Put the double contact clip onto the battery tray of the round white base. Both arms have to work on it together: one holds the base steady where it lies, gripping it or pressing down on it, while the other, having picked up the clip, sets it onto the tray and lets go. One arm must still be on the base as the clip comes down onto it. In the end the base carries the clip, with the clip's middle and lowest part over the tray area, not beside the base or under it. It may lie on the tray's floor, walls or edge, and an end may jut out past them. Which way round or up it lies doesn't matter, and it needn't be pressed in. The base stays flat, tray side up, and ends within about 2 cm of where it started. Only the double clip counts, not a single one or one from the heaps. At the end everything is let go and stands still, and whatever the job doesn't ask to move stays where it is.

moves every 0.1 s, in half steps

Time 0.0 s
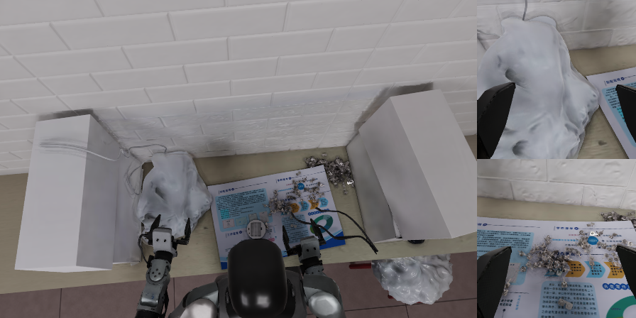C572 R542759283477525594597501524082e560731197 L450749286513536592599499487082e439717200

R500506500494488496460 L516506497500514500500
R500512502491476489460 L535512495498526502500
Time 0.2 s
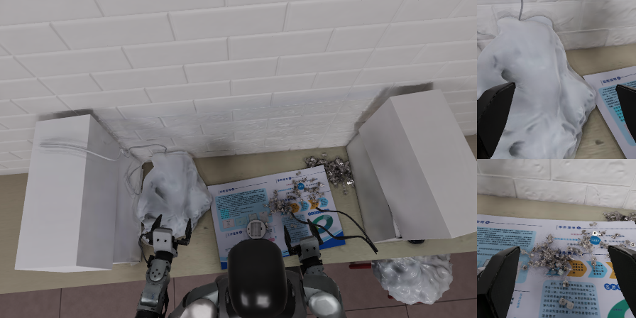C572 R541760283473526592596500529059e562731197 L451750286517536592598498483082e439717200

R502518504487468485466 L551520492498534504500
R504520504485468485485 L561524489498538506500
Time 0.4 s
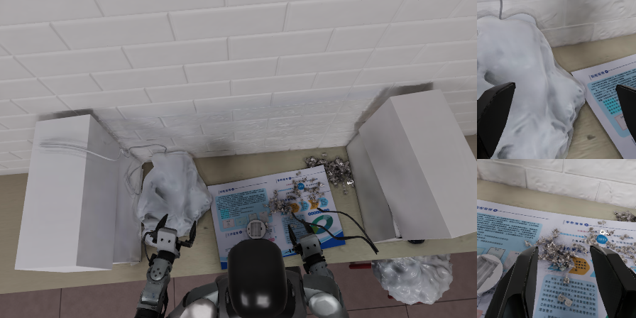C572 R541762284464531588592496539037e566732200 L456751285526537589596499473082e438717201

R506526502485468485495 L569528487498538504500
R508528503485468487500 L573532485498538504500
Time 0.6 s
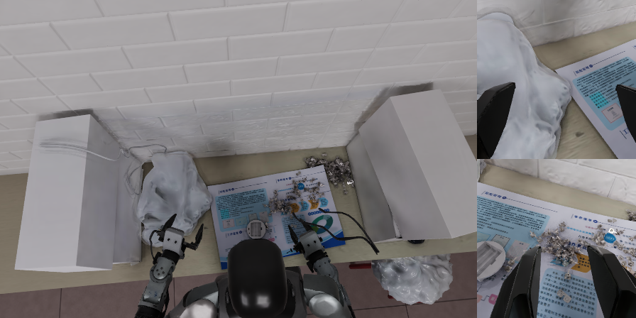C572 R540764284456536582587494549035e570732203 L462753285536537586592499462082e437718203

R510530505485470487500 L577536484498536504500
R512532505485472485500 L579538484496536506500e479510539
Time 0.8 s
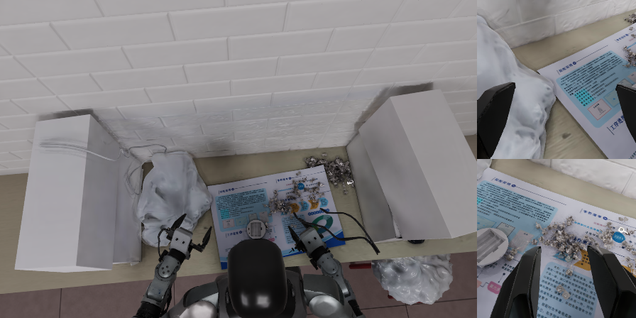C572 R540766285449541576581493558035e574732206 L469756284545537581588500452082e436719205

R510524503489482489500 L557530486496526504500e481502533
R512524503489482489500 L555532486496524504500
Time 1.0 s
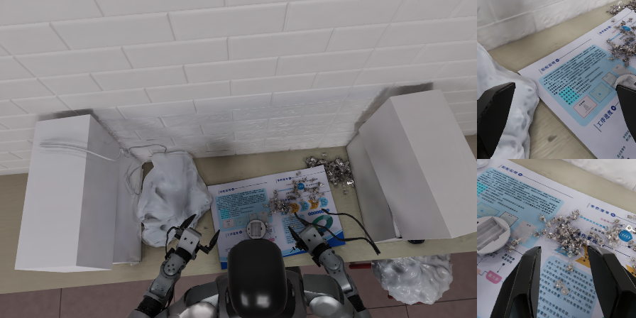C572 R540768285446545571577493564035e577732209 L474758283551539577583500444082e434720209

R510526503489478489500 L561534487498526502500
R512522505491482489500 L555530488498524504500
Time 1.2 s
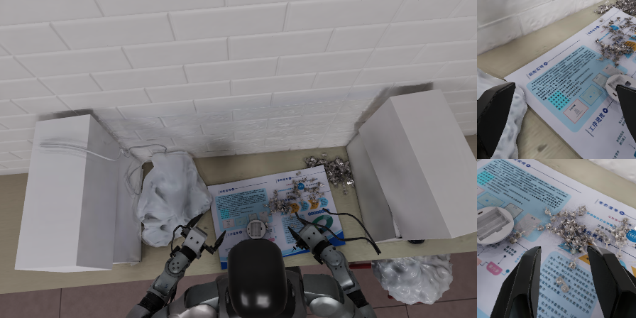C572 R540770285442549565571492570035e579732212 L480760283557538573579501438082e434723212

R512522503491482489500e527494534 L558540482494524504500
R512524505489478487500e529494540 L564544481492528505500
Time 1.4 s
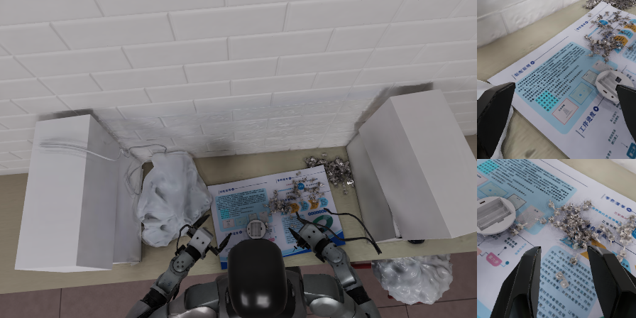C572 R541772285440553560566492574035e581732214 L485763282562539569574501433082e433725214

R510522505491480489500 L555538484494524504500
R508524503491480489500 L556546480492526505500
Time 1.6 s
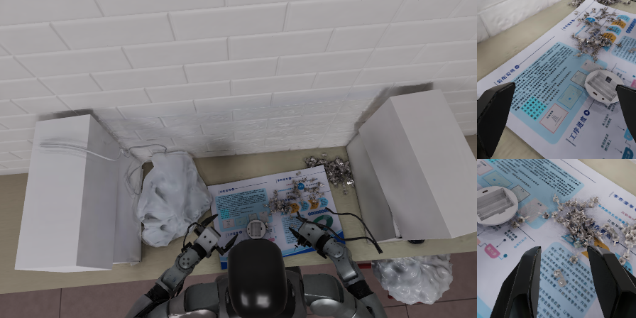C572 R541774285437556554561492579035e583732218 L490765281566539564569501428082e434730217

R508528503489478487500 L563548483494530506500
R510520505491482489500 L551538486496524504500
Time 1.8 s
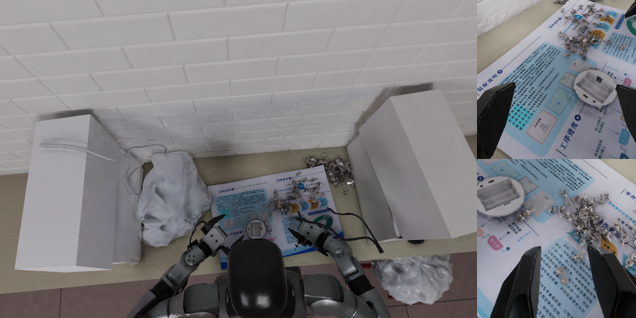C572 R540776285435559547554493584035e584732221 L495768281571540558563501422082e435734219

R512522503489480489500 L548544482494526506500
R512522503489478487500 L549544486494528506500
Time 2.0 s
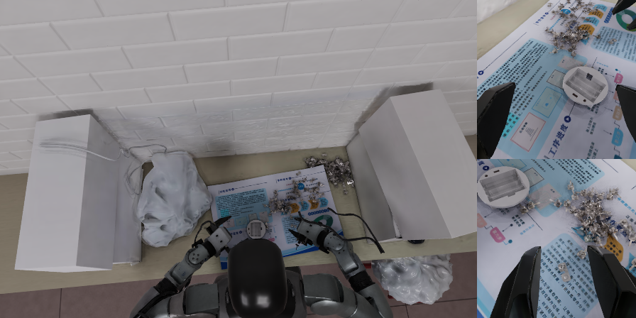C572 R540778285433562540548495588035e585732224 L499771280575541552557500418082e436737222

R512518505493482487500 L543536491498526506500
R510518503493484489500 L533538488496524506500
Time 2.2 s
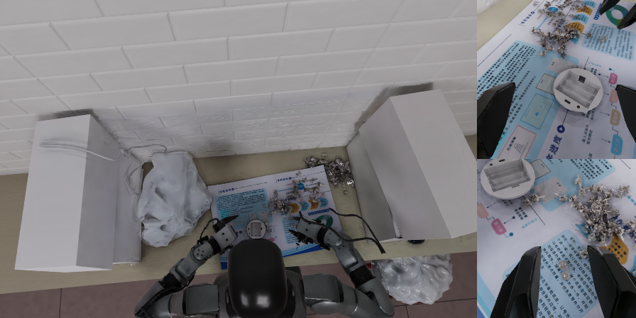C572 R540779284432565534542496591035e586732227 L503774280578542546551500414082e438741225

R510516505493484489500 L529534490496522506500
R512514507495484490500 L529530494498522504500
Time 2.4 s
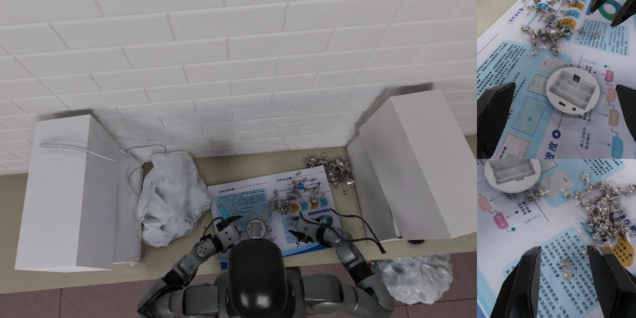C572 R540781284432568529537497593035e586732230 L506776280581542541546499411082e439743227

R512510505495488490500 L523526494498518504500
R512508507497488492500 L516522495498516504500
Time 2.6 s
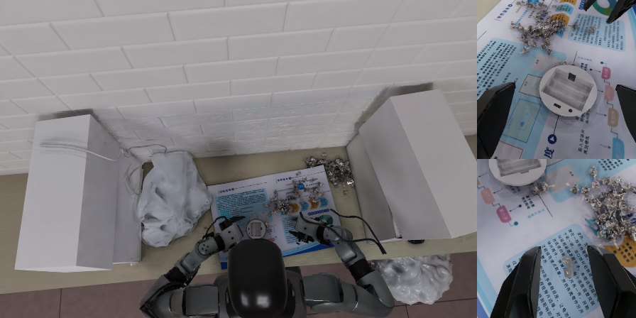C572 R540782284432570524532499595035e587732232 L507779279582544537541498409082e440744229

R511506509497490492500 L514516497500516502500
R511506509497490492500 L512514499500516502500
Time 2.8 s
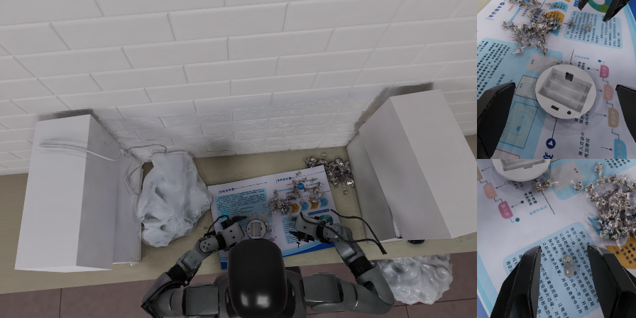C572 R540782284432571520529500596035e587732233 L508780279584544533537498407082e441745230

R509504509497490492500 L512514499500514502500
R511504509497490492500 L512512499502514502500
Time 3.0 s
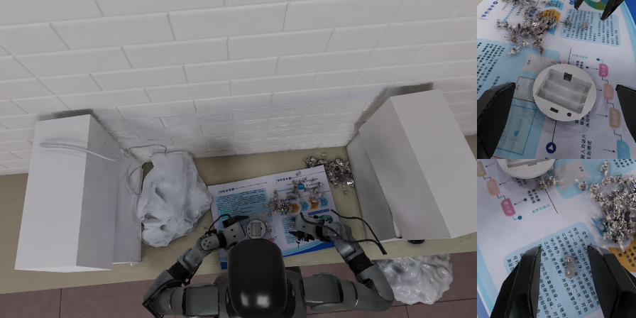C572 R540783284433572516525501597035e587732235 L509781279585544530534498406082e442746232

R511504509499492492500 L512510499502514502500
R511500511500496494500 L508506501502510502500
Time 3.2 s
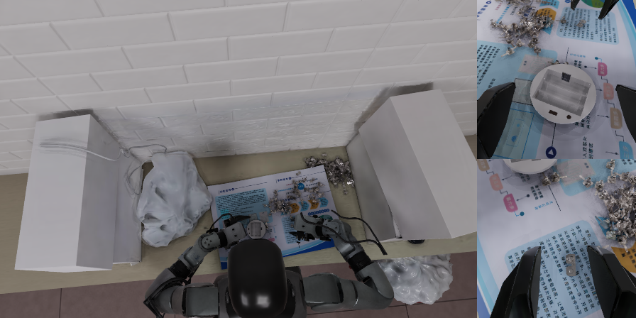C572 R540784283433573513522502598035e587732236 L510782279586544527531498405082e442747233

R511498513 L504502500
R511496513
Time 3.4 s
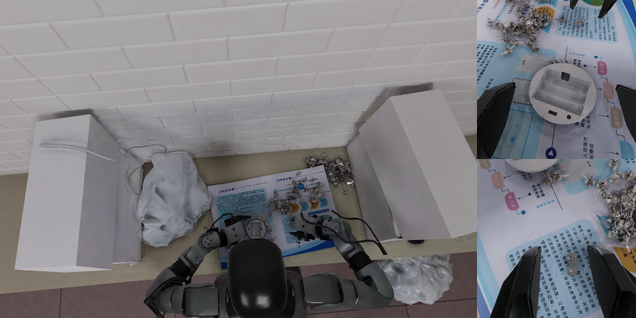C572 R540784283434574512521503598035e587732236 L510783279586545526530497405082e442747233

R511494515
R509494515
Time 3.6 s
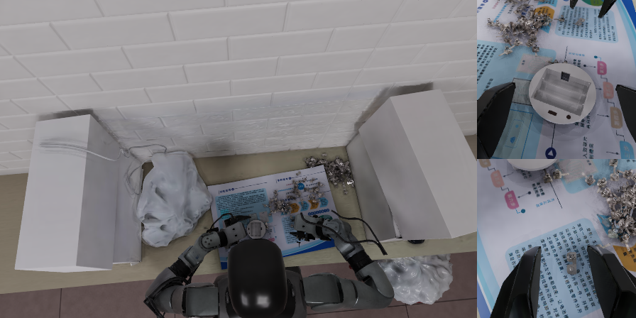C572 R541784283434574513521502598035e587732237 L510782279586545526530497405082e442747233

R509494513
R507496509
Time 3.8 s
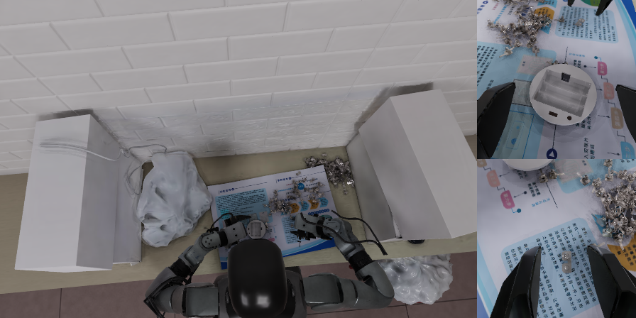C572 R541783284434574514521501598035e587732237 L510782279586545526530498404082e442747234

R504498506
hold
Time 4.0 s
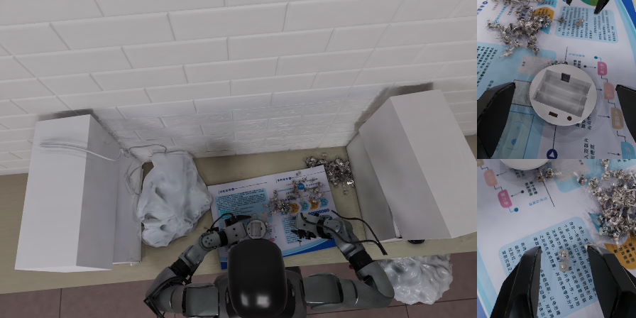C572 R541783285435574514522501598035e587732237 L511782279586545525529498404082e442747234

hold
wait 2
R500512500500500500489 L506508500
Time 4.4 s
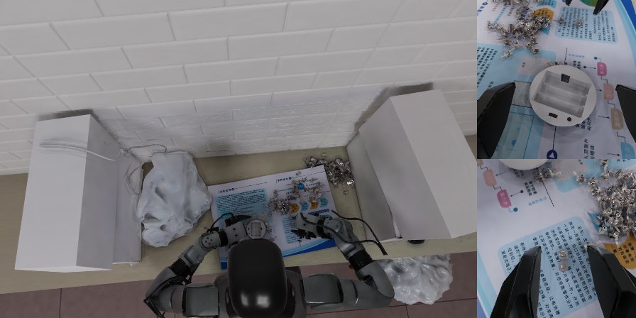C572 R542783285435574514522501598033e587732237 L511782279586545525529499404082e443747234

R500524500500500500489 L510514505
R498530498500500500492 L512522507
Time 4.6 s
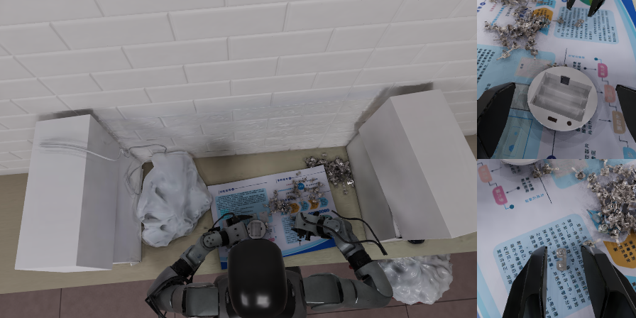C572 R542785285435574515522501597025e586733237 L512783280586544525529499404082e444748234

R498530496 L512524507
R500524498 L510522505
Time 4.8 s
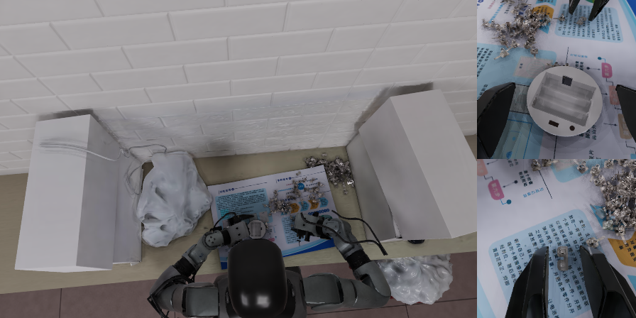C572 R542788285435574515523501597023e586734237 L513785280586544525529499404082e445749235

R500520496 L508520503
R500512496 L504514500
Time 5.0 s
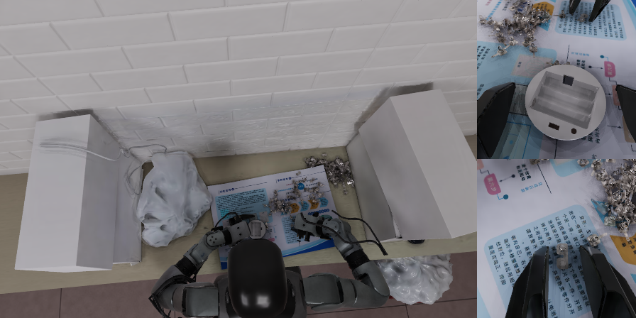C572 R542789285435574515522500597023e585735237 L514787280586545525529499404082e446750235

R498508496 L502510500
R500508496 L500504500
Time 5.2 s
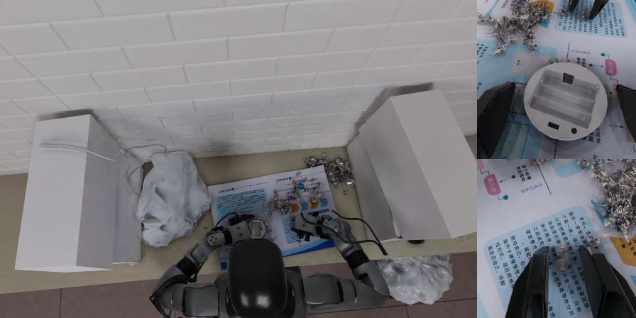C572 R542789285434574515522500598023e585735237 L514787280586545525529499404082e446750235

R500508496
R500508494498500500478 L502500500500500500473
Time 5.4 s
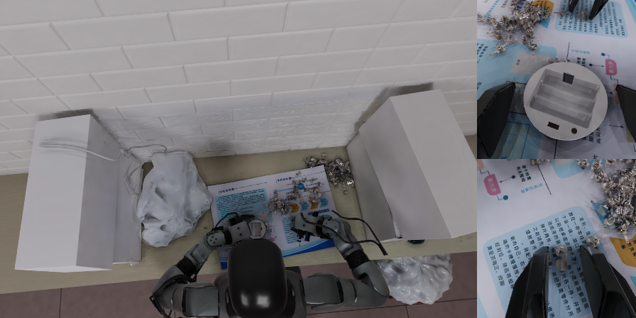C572 R542789285434574514521500598017e585735237 L514787280586545525529499404076e446750235

R500508494498500500478 L500500500500500500473
R502506498498502498490 L500500500500500500485
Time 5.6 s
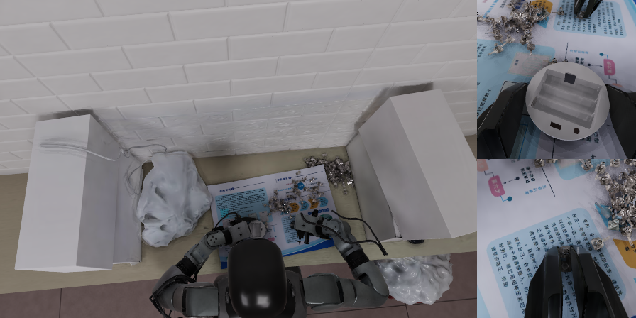C572 R541789285433573514521500598008e585735237 L514787280586545525529499404062e446750235

R502506496496502498493 L500500500500500500493
R500496496496502498493 L500500500500500500493
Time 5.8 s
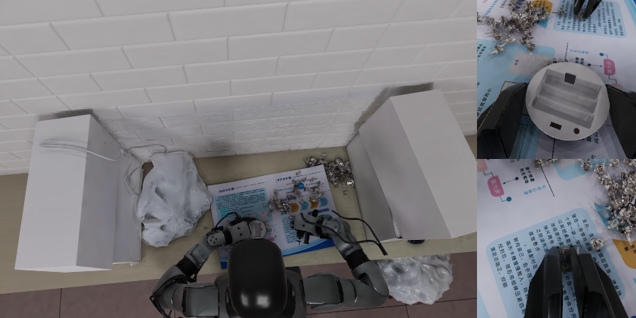C572 R541789285434574514521500598008e585735237 L514787280586545525529499404062e446750235

R498486498498502498493 L500500500500500500493
R496476496 L500502500
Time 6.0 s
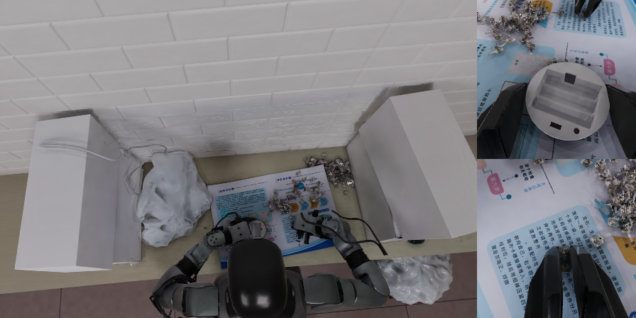C572 R542789285436575514522501598008e586734237 L514787280586545525529499404062e446750235

R492468497 L500500502
R486464501
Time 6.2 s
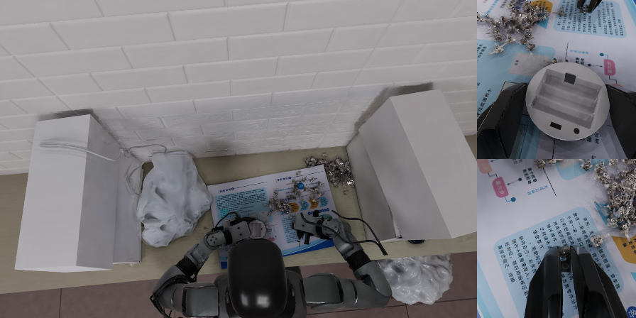C572 R542786285436576514522501597008e586733237 L514787281586545525529499404062e446750235

R490474503
R490480501
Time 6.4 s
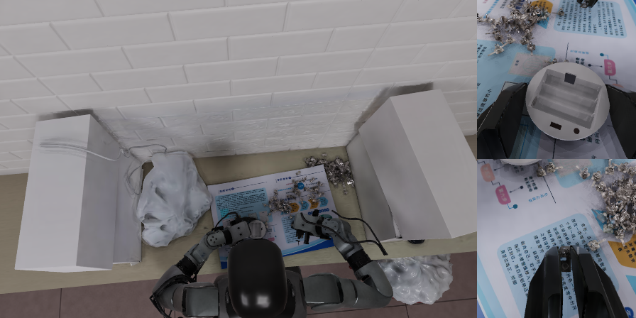C572 R541785285436576514523501597008e587733237 L514787281586545525529499404062e446750235

R488480499
R486478499
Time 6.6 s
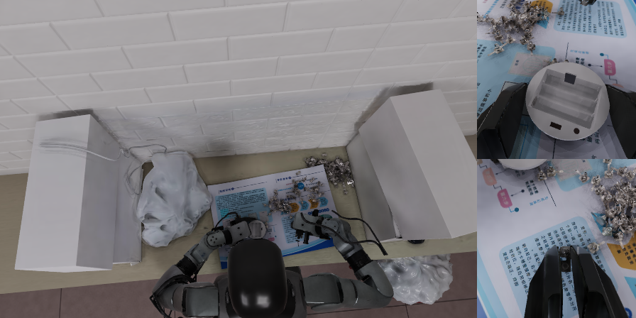C572 R541784285436576514523501597008e587732237 L514787281586545525529499404062e446750235

R486478499
R486480499
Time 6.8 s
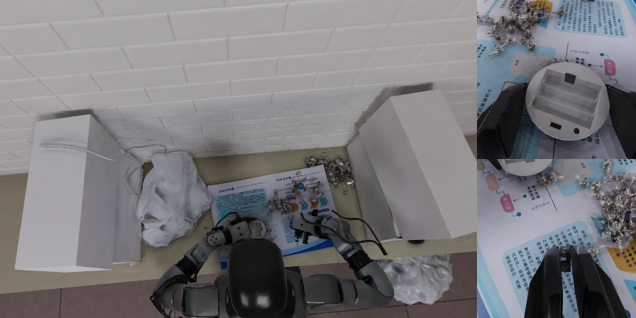C572 R540782285436576514523501597008e587732237 L514787281586545525529499404062e446750235

R488484501
R492488501
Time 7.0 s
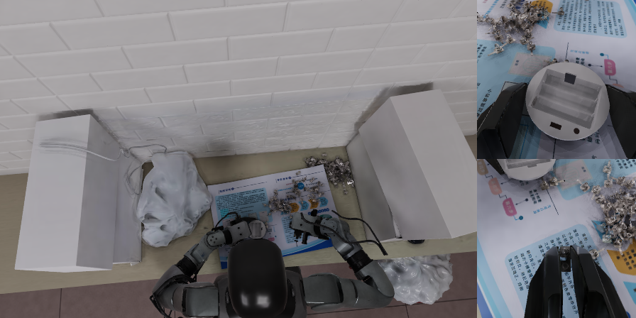C572 R539782284436576514523501597008e587732237 L514787281586545525529499404062e446750235

R494490502
R494490502
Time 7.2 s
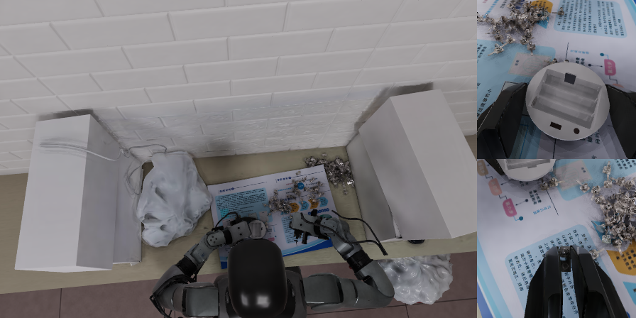C572 R539781284436576514523501597008e587732237 L514787281586545525529499404062e446750235

R496492502
R496492502
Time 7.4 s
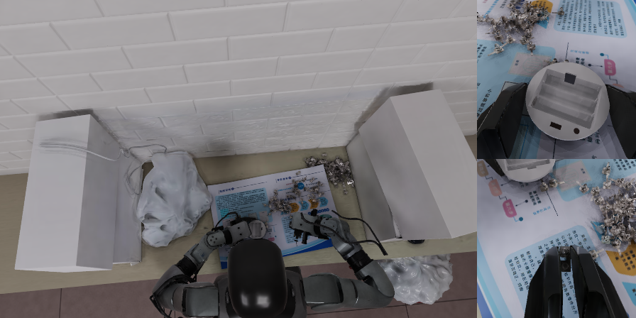C572 R539781285436575515523501597008e587732237 L514787281586545525529499404062e446750235

R496494502
R496496500
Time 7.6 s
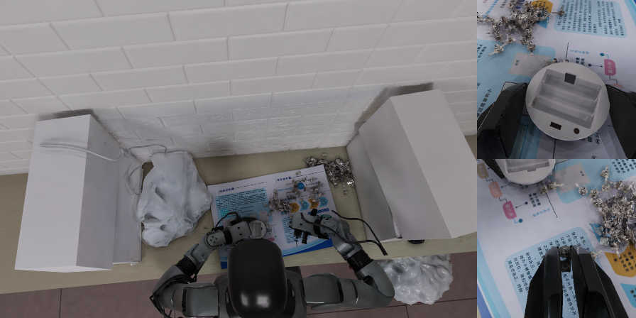C572 R539781285435575515523500597008e587732237 L514787281586545525529499404062e446750235

hold
hold
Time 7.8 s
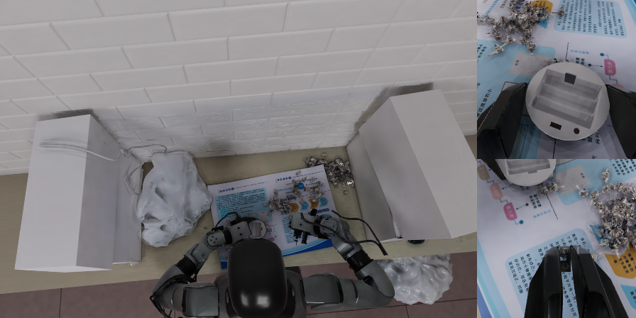C572 R539781285435575515522500597008e587732237 L514787281586545525529499404062e446750235

hold
hold
R476492496500490502493
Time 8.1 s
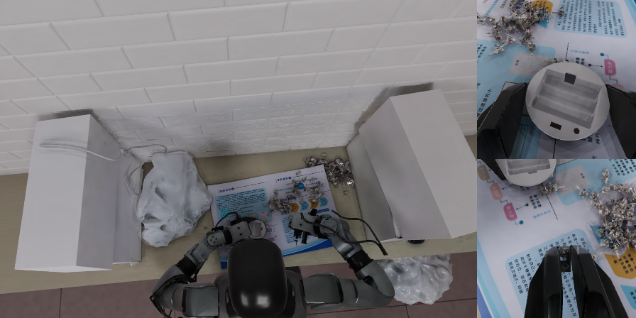C572 R538780285435574515522500598008e587732238 L514787281586545525529499404062e446750235

R450484494500480504493
R429484487498476506493
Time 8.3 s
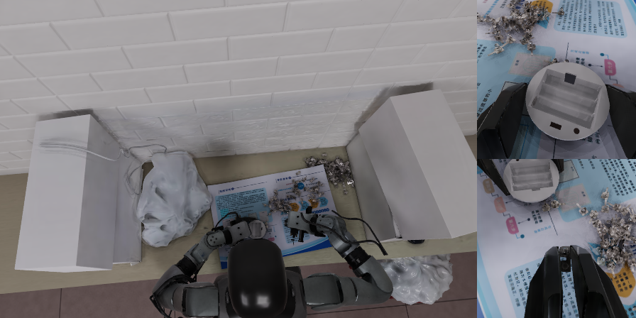C572 R533778286433573511515499599008e586733241 L514787281586545525529499404062e446750235

R421492482496478504493
R433498481496482502493
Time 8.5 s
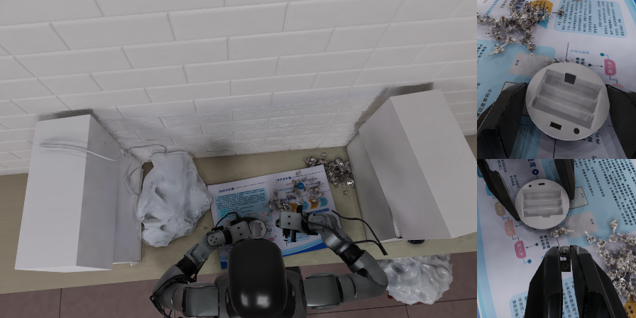C572 R526776285430571507509499600008e585735245 L514787281586545525529499404062e446750235

R433510481496482500493
R435518483496482500493
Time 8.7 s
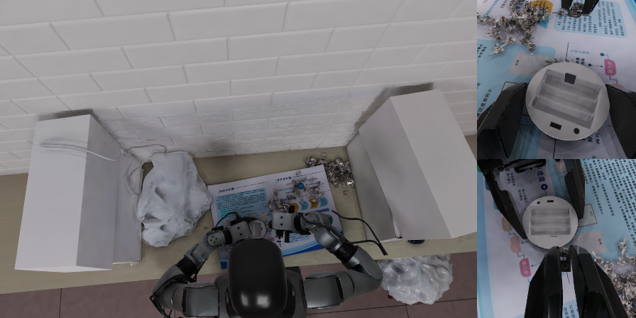C572 R520776284429571502503500600008e582737248 L514787281586545525529499404062e446750235

R437520485498482500493
R467518487496488498493
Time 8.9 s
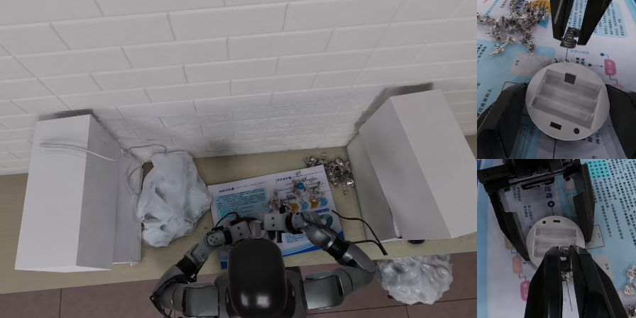C572 R514777283429570498498500600008e579739251 L514787281586545525529499404062e446750235

R479526490498488498493
R483532493498488500493
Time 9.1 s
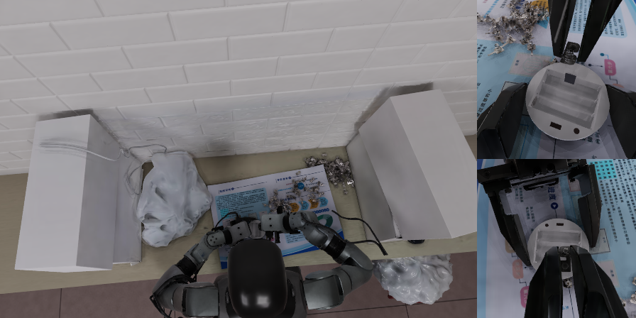C572 R513779282429570496495501600008e578740252 L514787281586545525529499404062e446750235

R480534494500486502493
R484530495500488502493
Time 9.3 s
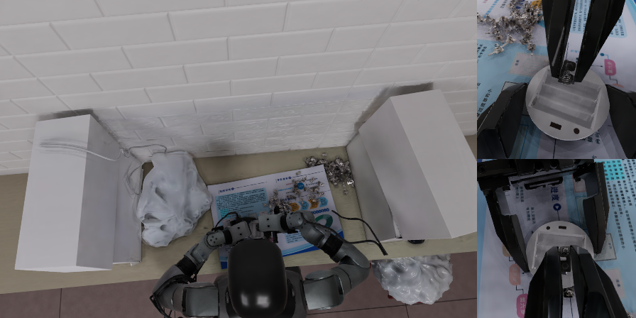C572 R511782282428570494492501600008e577741253 L514787281586545525529499404062e446750235

R488520495500490500493
R492518495500494500493
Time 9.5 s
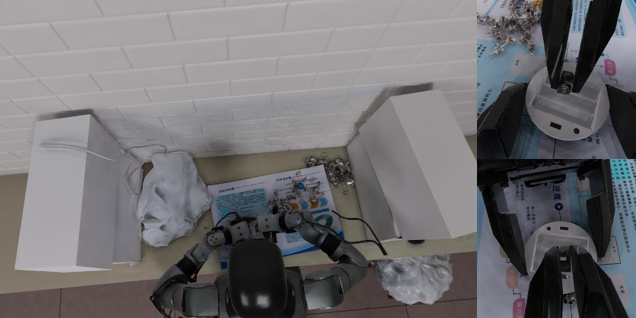C572 R511783282428569492490501599008e576742253 L514787281586545525529499404062e446750235

R494518498
R496518498
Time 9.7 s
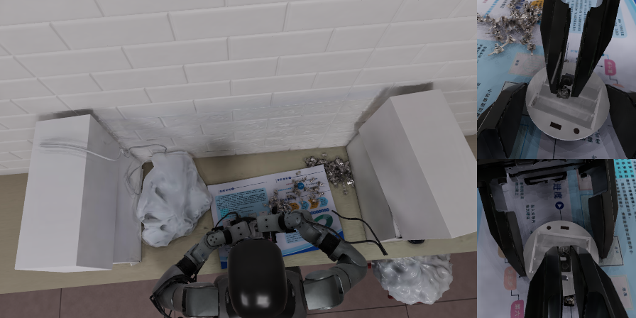C572 R510785282428569491489501599008e576742253 L514787281586545525529499404062e446750235

R496516496
R496514498
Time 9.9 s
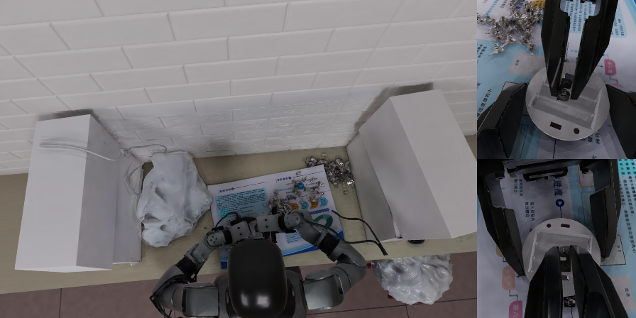C572 R510786282428569491489501599008e575743253 L514787281586545525529499404062e446750235

R496516496
R498512496
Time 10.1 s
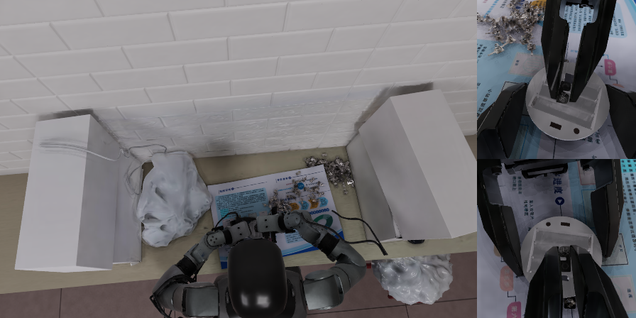C572 R510787282428569491489501599008e575743253 L514787281586545525529499404062e446750235

R498508496
R496504496
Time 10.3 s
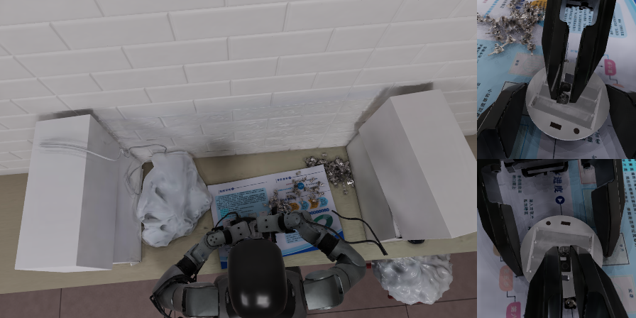C572 R510787282428569491489501599008e575743253 L514787281586545525529499404062e446750235

R496504496
R496504496
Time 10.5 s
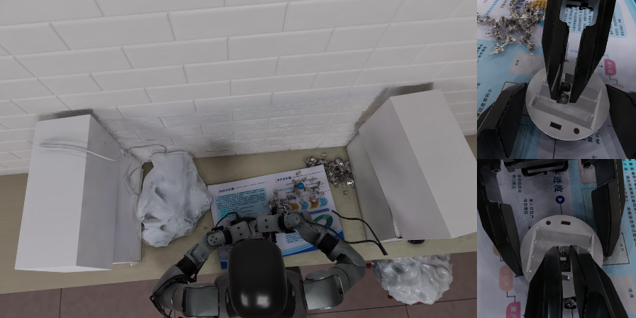C572 R510787282428569491489501599008e575743253 L514787281586545525529499404062e446750235

R496504496
R498504498
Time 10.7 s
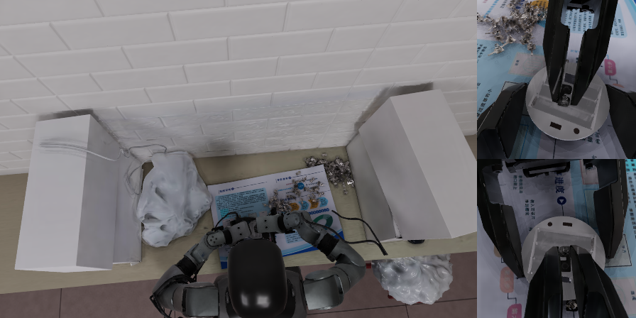C572 R510787281428569491489501599008e575743253 L514787281586545525529499404062e446750235

hold
hold
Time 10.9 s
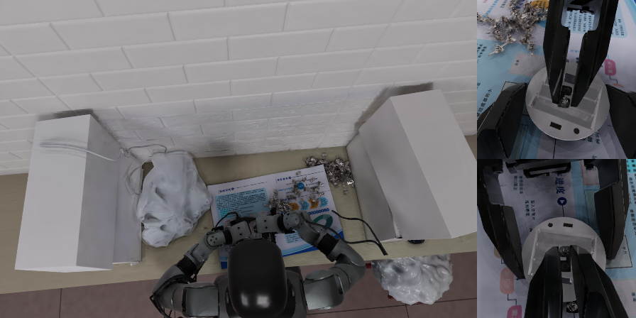C572 R510787281428569491488501599008e575743253 L514787281586545525529499404062e446750235

hold
R502500500500500498514
R502500500500500498508
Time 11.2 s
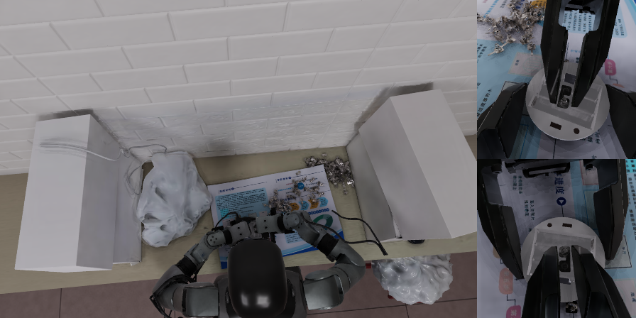C572 R510787282428569492489500599013e575743253 L514787281586545525529499404062e446750235

R500500498500500500505
R500500498
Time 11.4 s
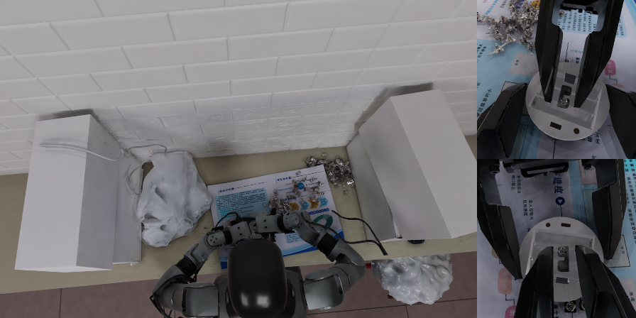C572 R510787282429569492489500599016e575743253 L514787281586545525529499404062e446750235

R500490498
R500482498
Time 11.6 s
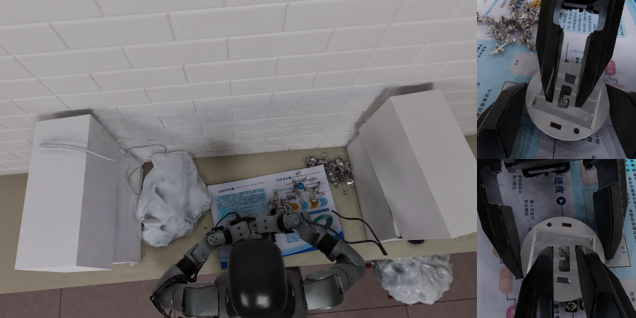C572 R510787281429570491488501599016e575743253 L514787281586545525529499404062e446750235

R502470500
R502458504
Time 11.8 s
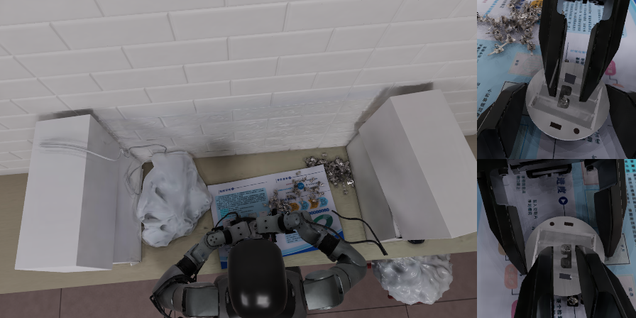C572 R511785281430571491488501599016e576742253 L514787281586545525529499404062e446750235

R512450505 L500500500500500500521
R519448507 L500502500500500500521
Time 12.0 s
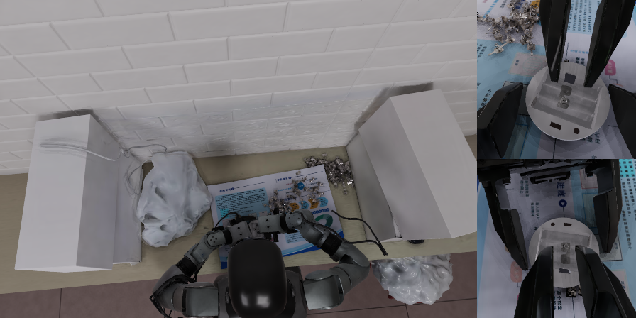C572 R512782281430571491488501599016e577741253 L514787281586545525529499404075e446750235

R531452508 L498498498500500500513
R537458509 L496494498
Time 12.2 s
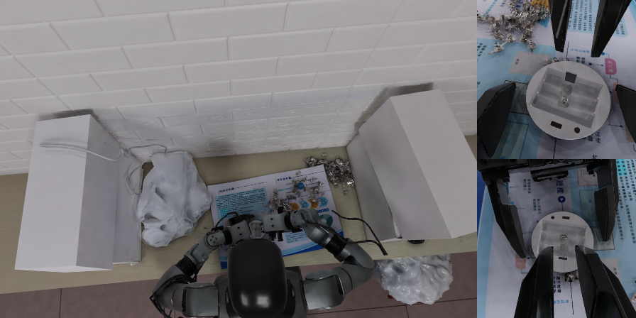C572 R516779282430571491489502599016e580738252 L514787281586545525529499404081e446750235

R539464509 L486478495
R531468510 L481468493
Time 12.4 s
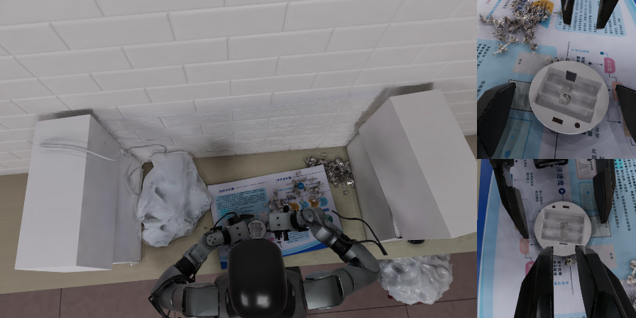C572 R520776282430571491489502599016e582736251 L512786280585546526529500404081e445749235

R521476510 L483468493
R513482509 L488470493
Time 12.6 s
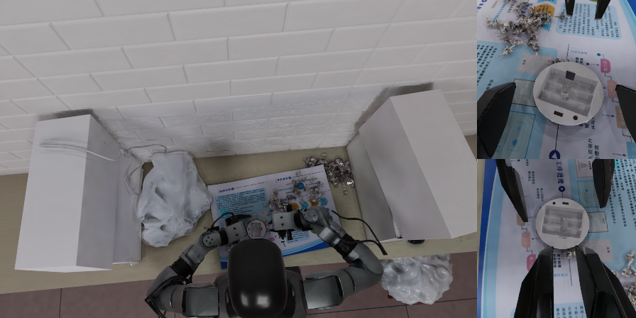C572 R522775282429570491488501599016e583735250 L510783280585545526529500404081e443747234

R509488509 L488476493
R507492509 L488478493
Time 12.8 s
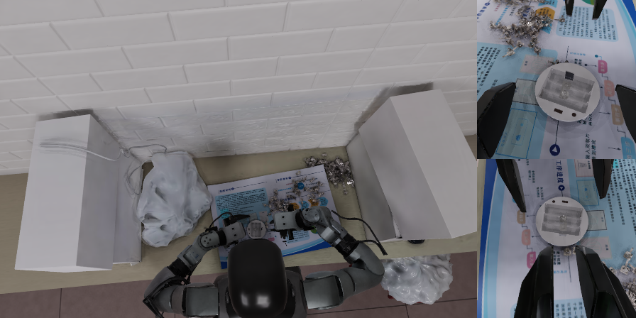C572 R522774282429570491488501599016e584734250 L509781280585545526529500404081e441746234

R506492506 L490480493
R506492506 L490482493
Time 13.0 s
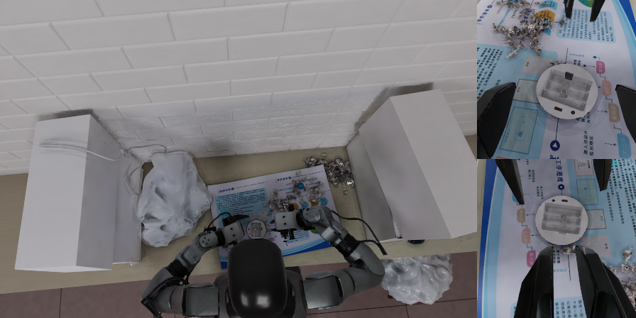C572 R523774282429570491488501599016e584734250 L508780279585545526529500404081e440745233

R506492506 L490484493
R506492506 L490484495
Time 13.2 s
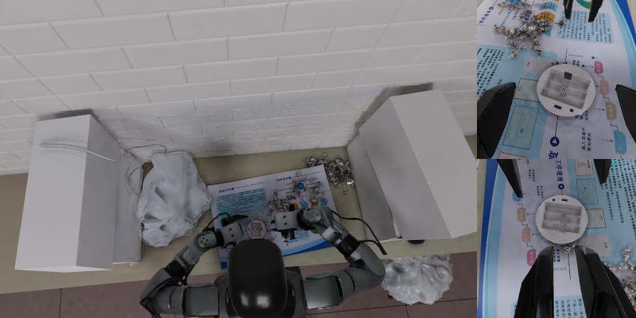C572 R523774282429570491488501599016e584734250 L507778279585545526529500404081e440744233

R506494506 L492486495
R504494506 L496492496
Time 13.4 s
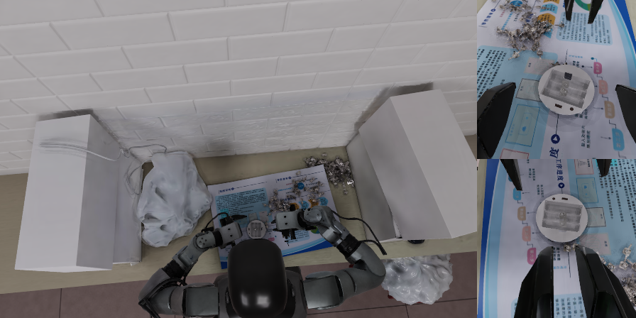C572 R524774282429570491488501599016e584734250 L507777279586545526529500404081e439743232

R502494506 L498496496
R500494506
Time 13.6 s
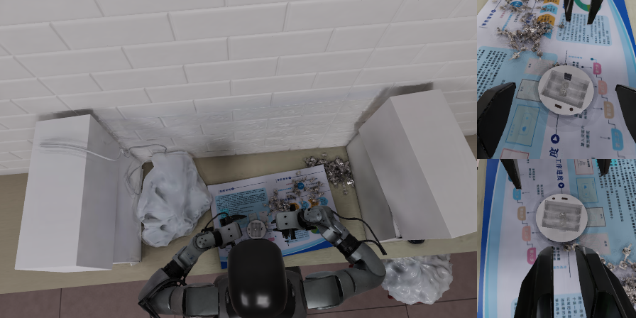C572 R524774283429570491488501599016e584734250 L507777279586545526529500404081e439743232

R500494506
R500496504
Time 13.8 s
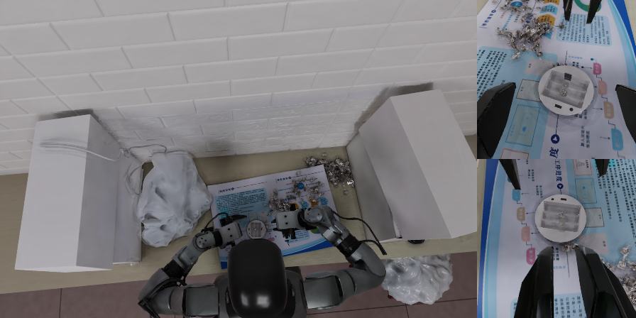C572 R524774283429570491488501599016e584734250 L507777279586545526529500404081e439743232

R500496504
hold
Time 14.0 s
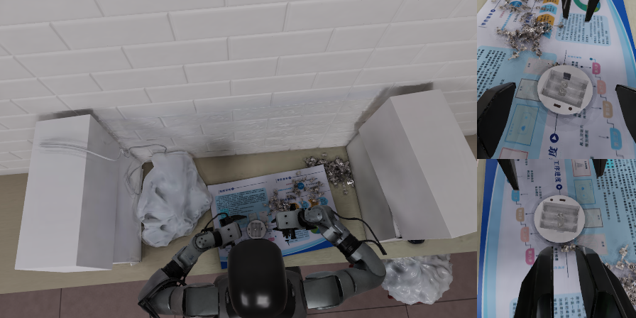C572 R524773283429569491488501599016e584734250 L507777279586545526529499404081e439743232

hold
hold
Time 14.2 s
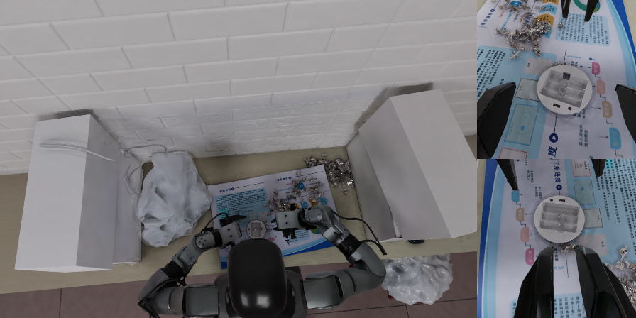C572 R524773283428569491488501599016e584734250 L507777279586545525529499404081e439743232

hold
hold
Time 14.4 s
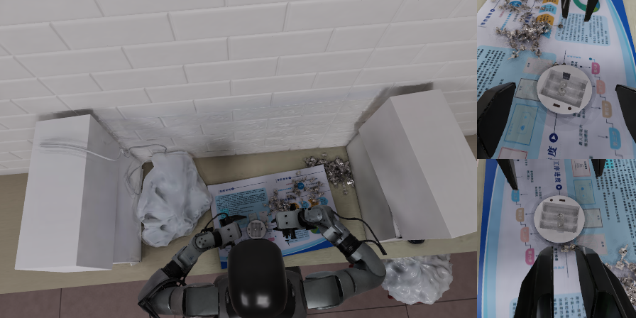C572 R524773283428569491488501599016e584734250 L507777279586545525529499404081e439743232

hold
hold
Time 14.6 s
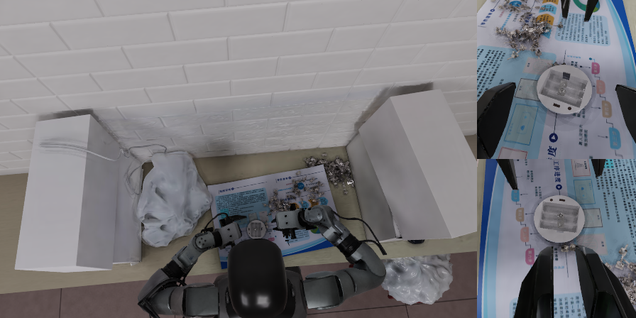C572 R524773283428569491489501599016e584734250 L507777279586545525529499404081e439743232

hold
hold
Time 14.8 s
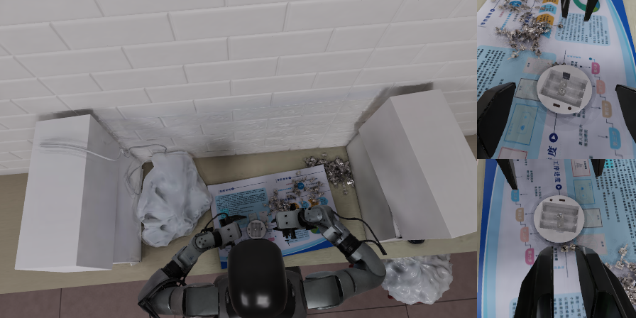C572 R524773283429569491489501599016e584734250 L507777279586545525529499404081e439743232

hold
hold
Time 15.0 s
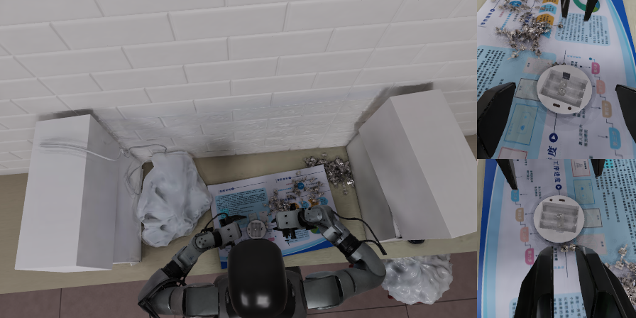C572 R524773283429569491489501599016e584734250 L507777279586545525529499404081e439743232

hold
hold
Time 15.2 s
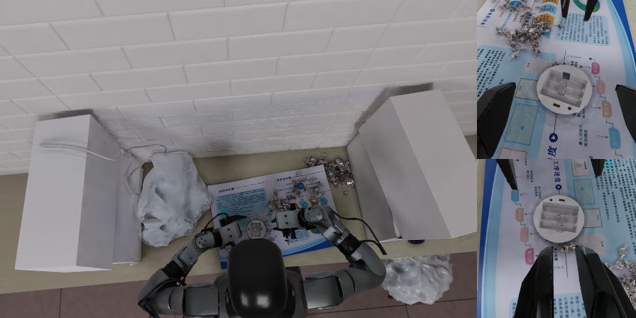C572 R524773283429569491489501599016e584734250 L507777279586545525529499404081e439743232

done
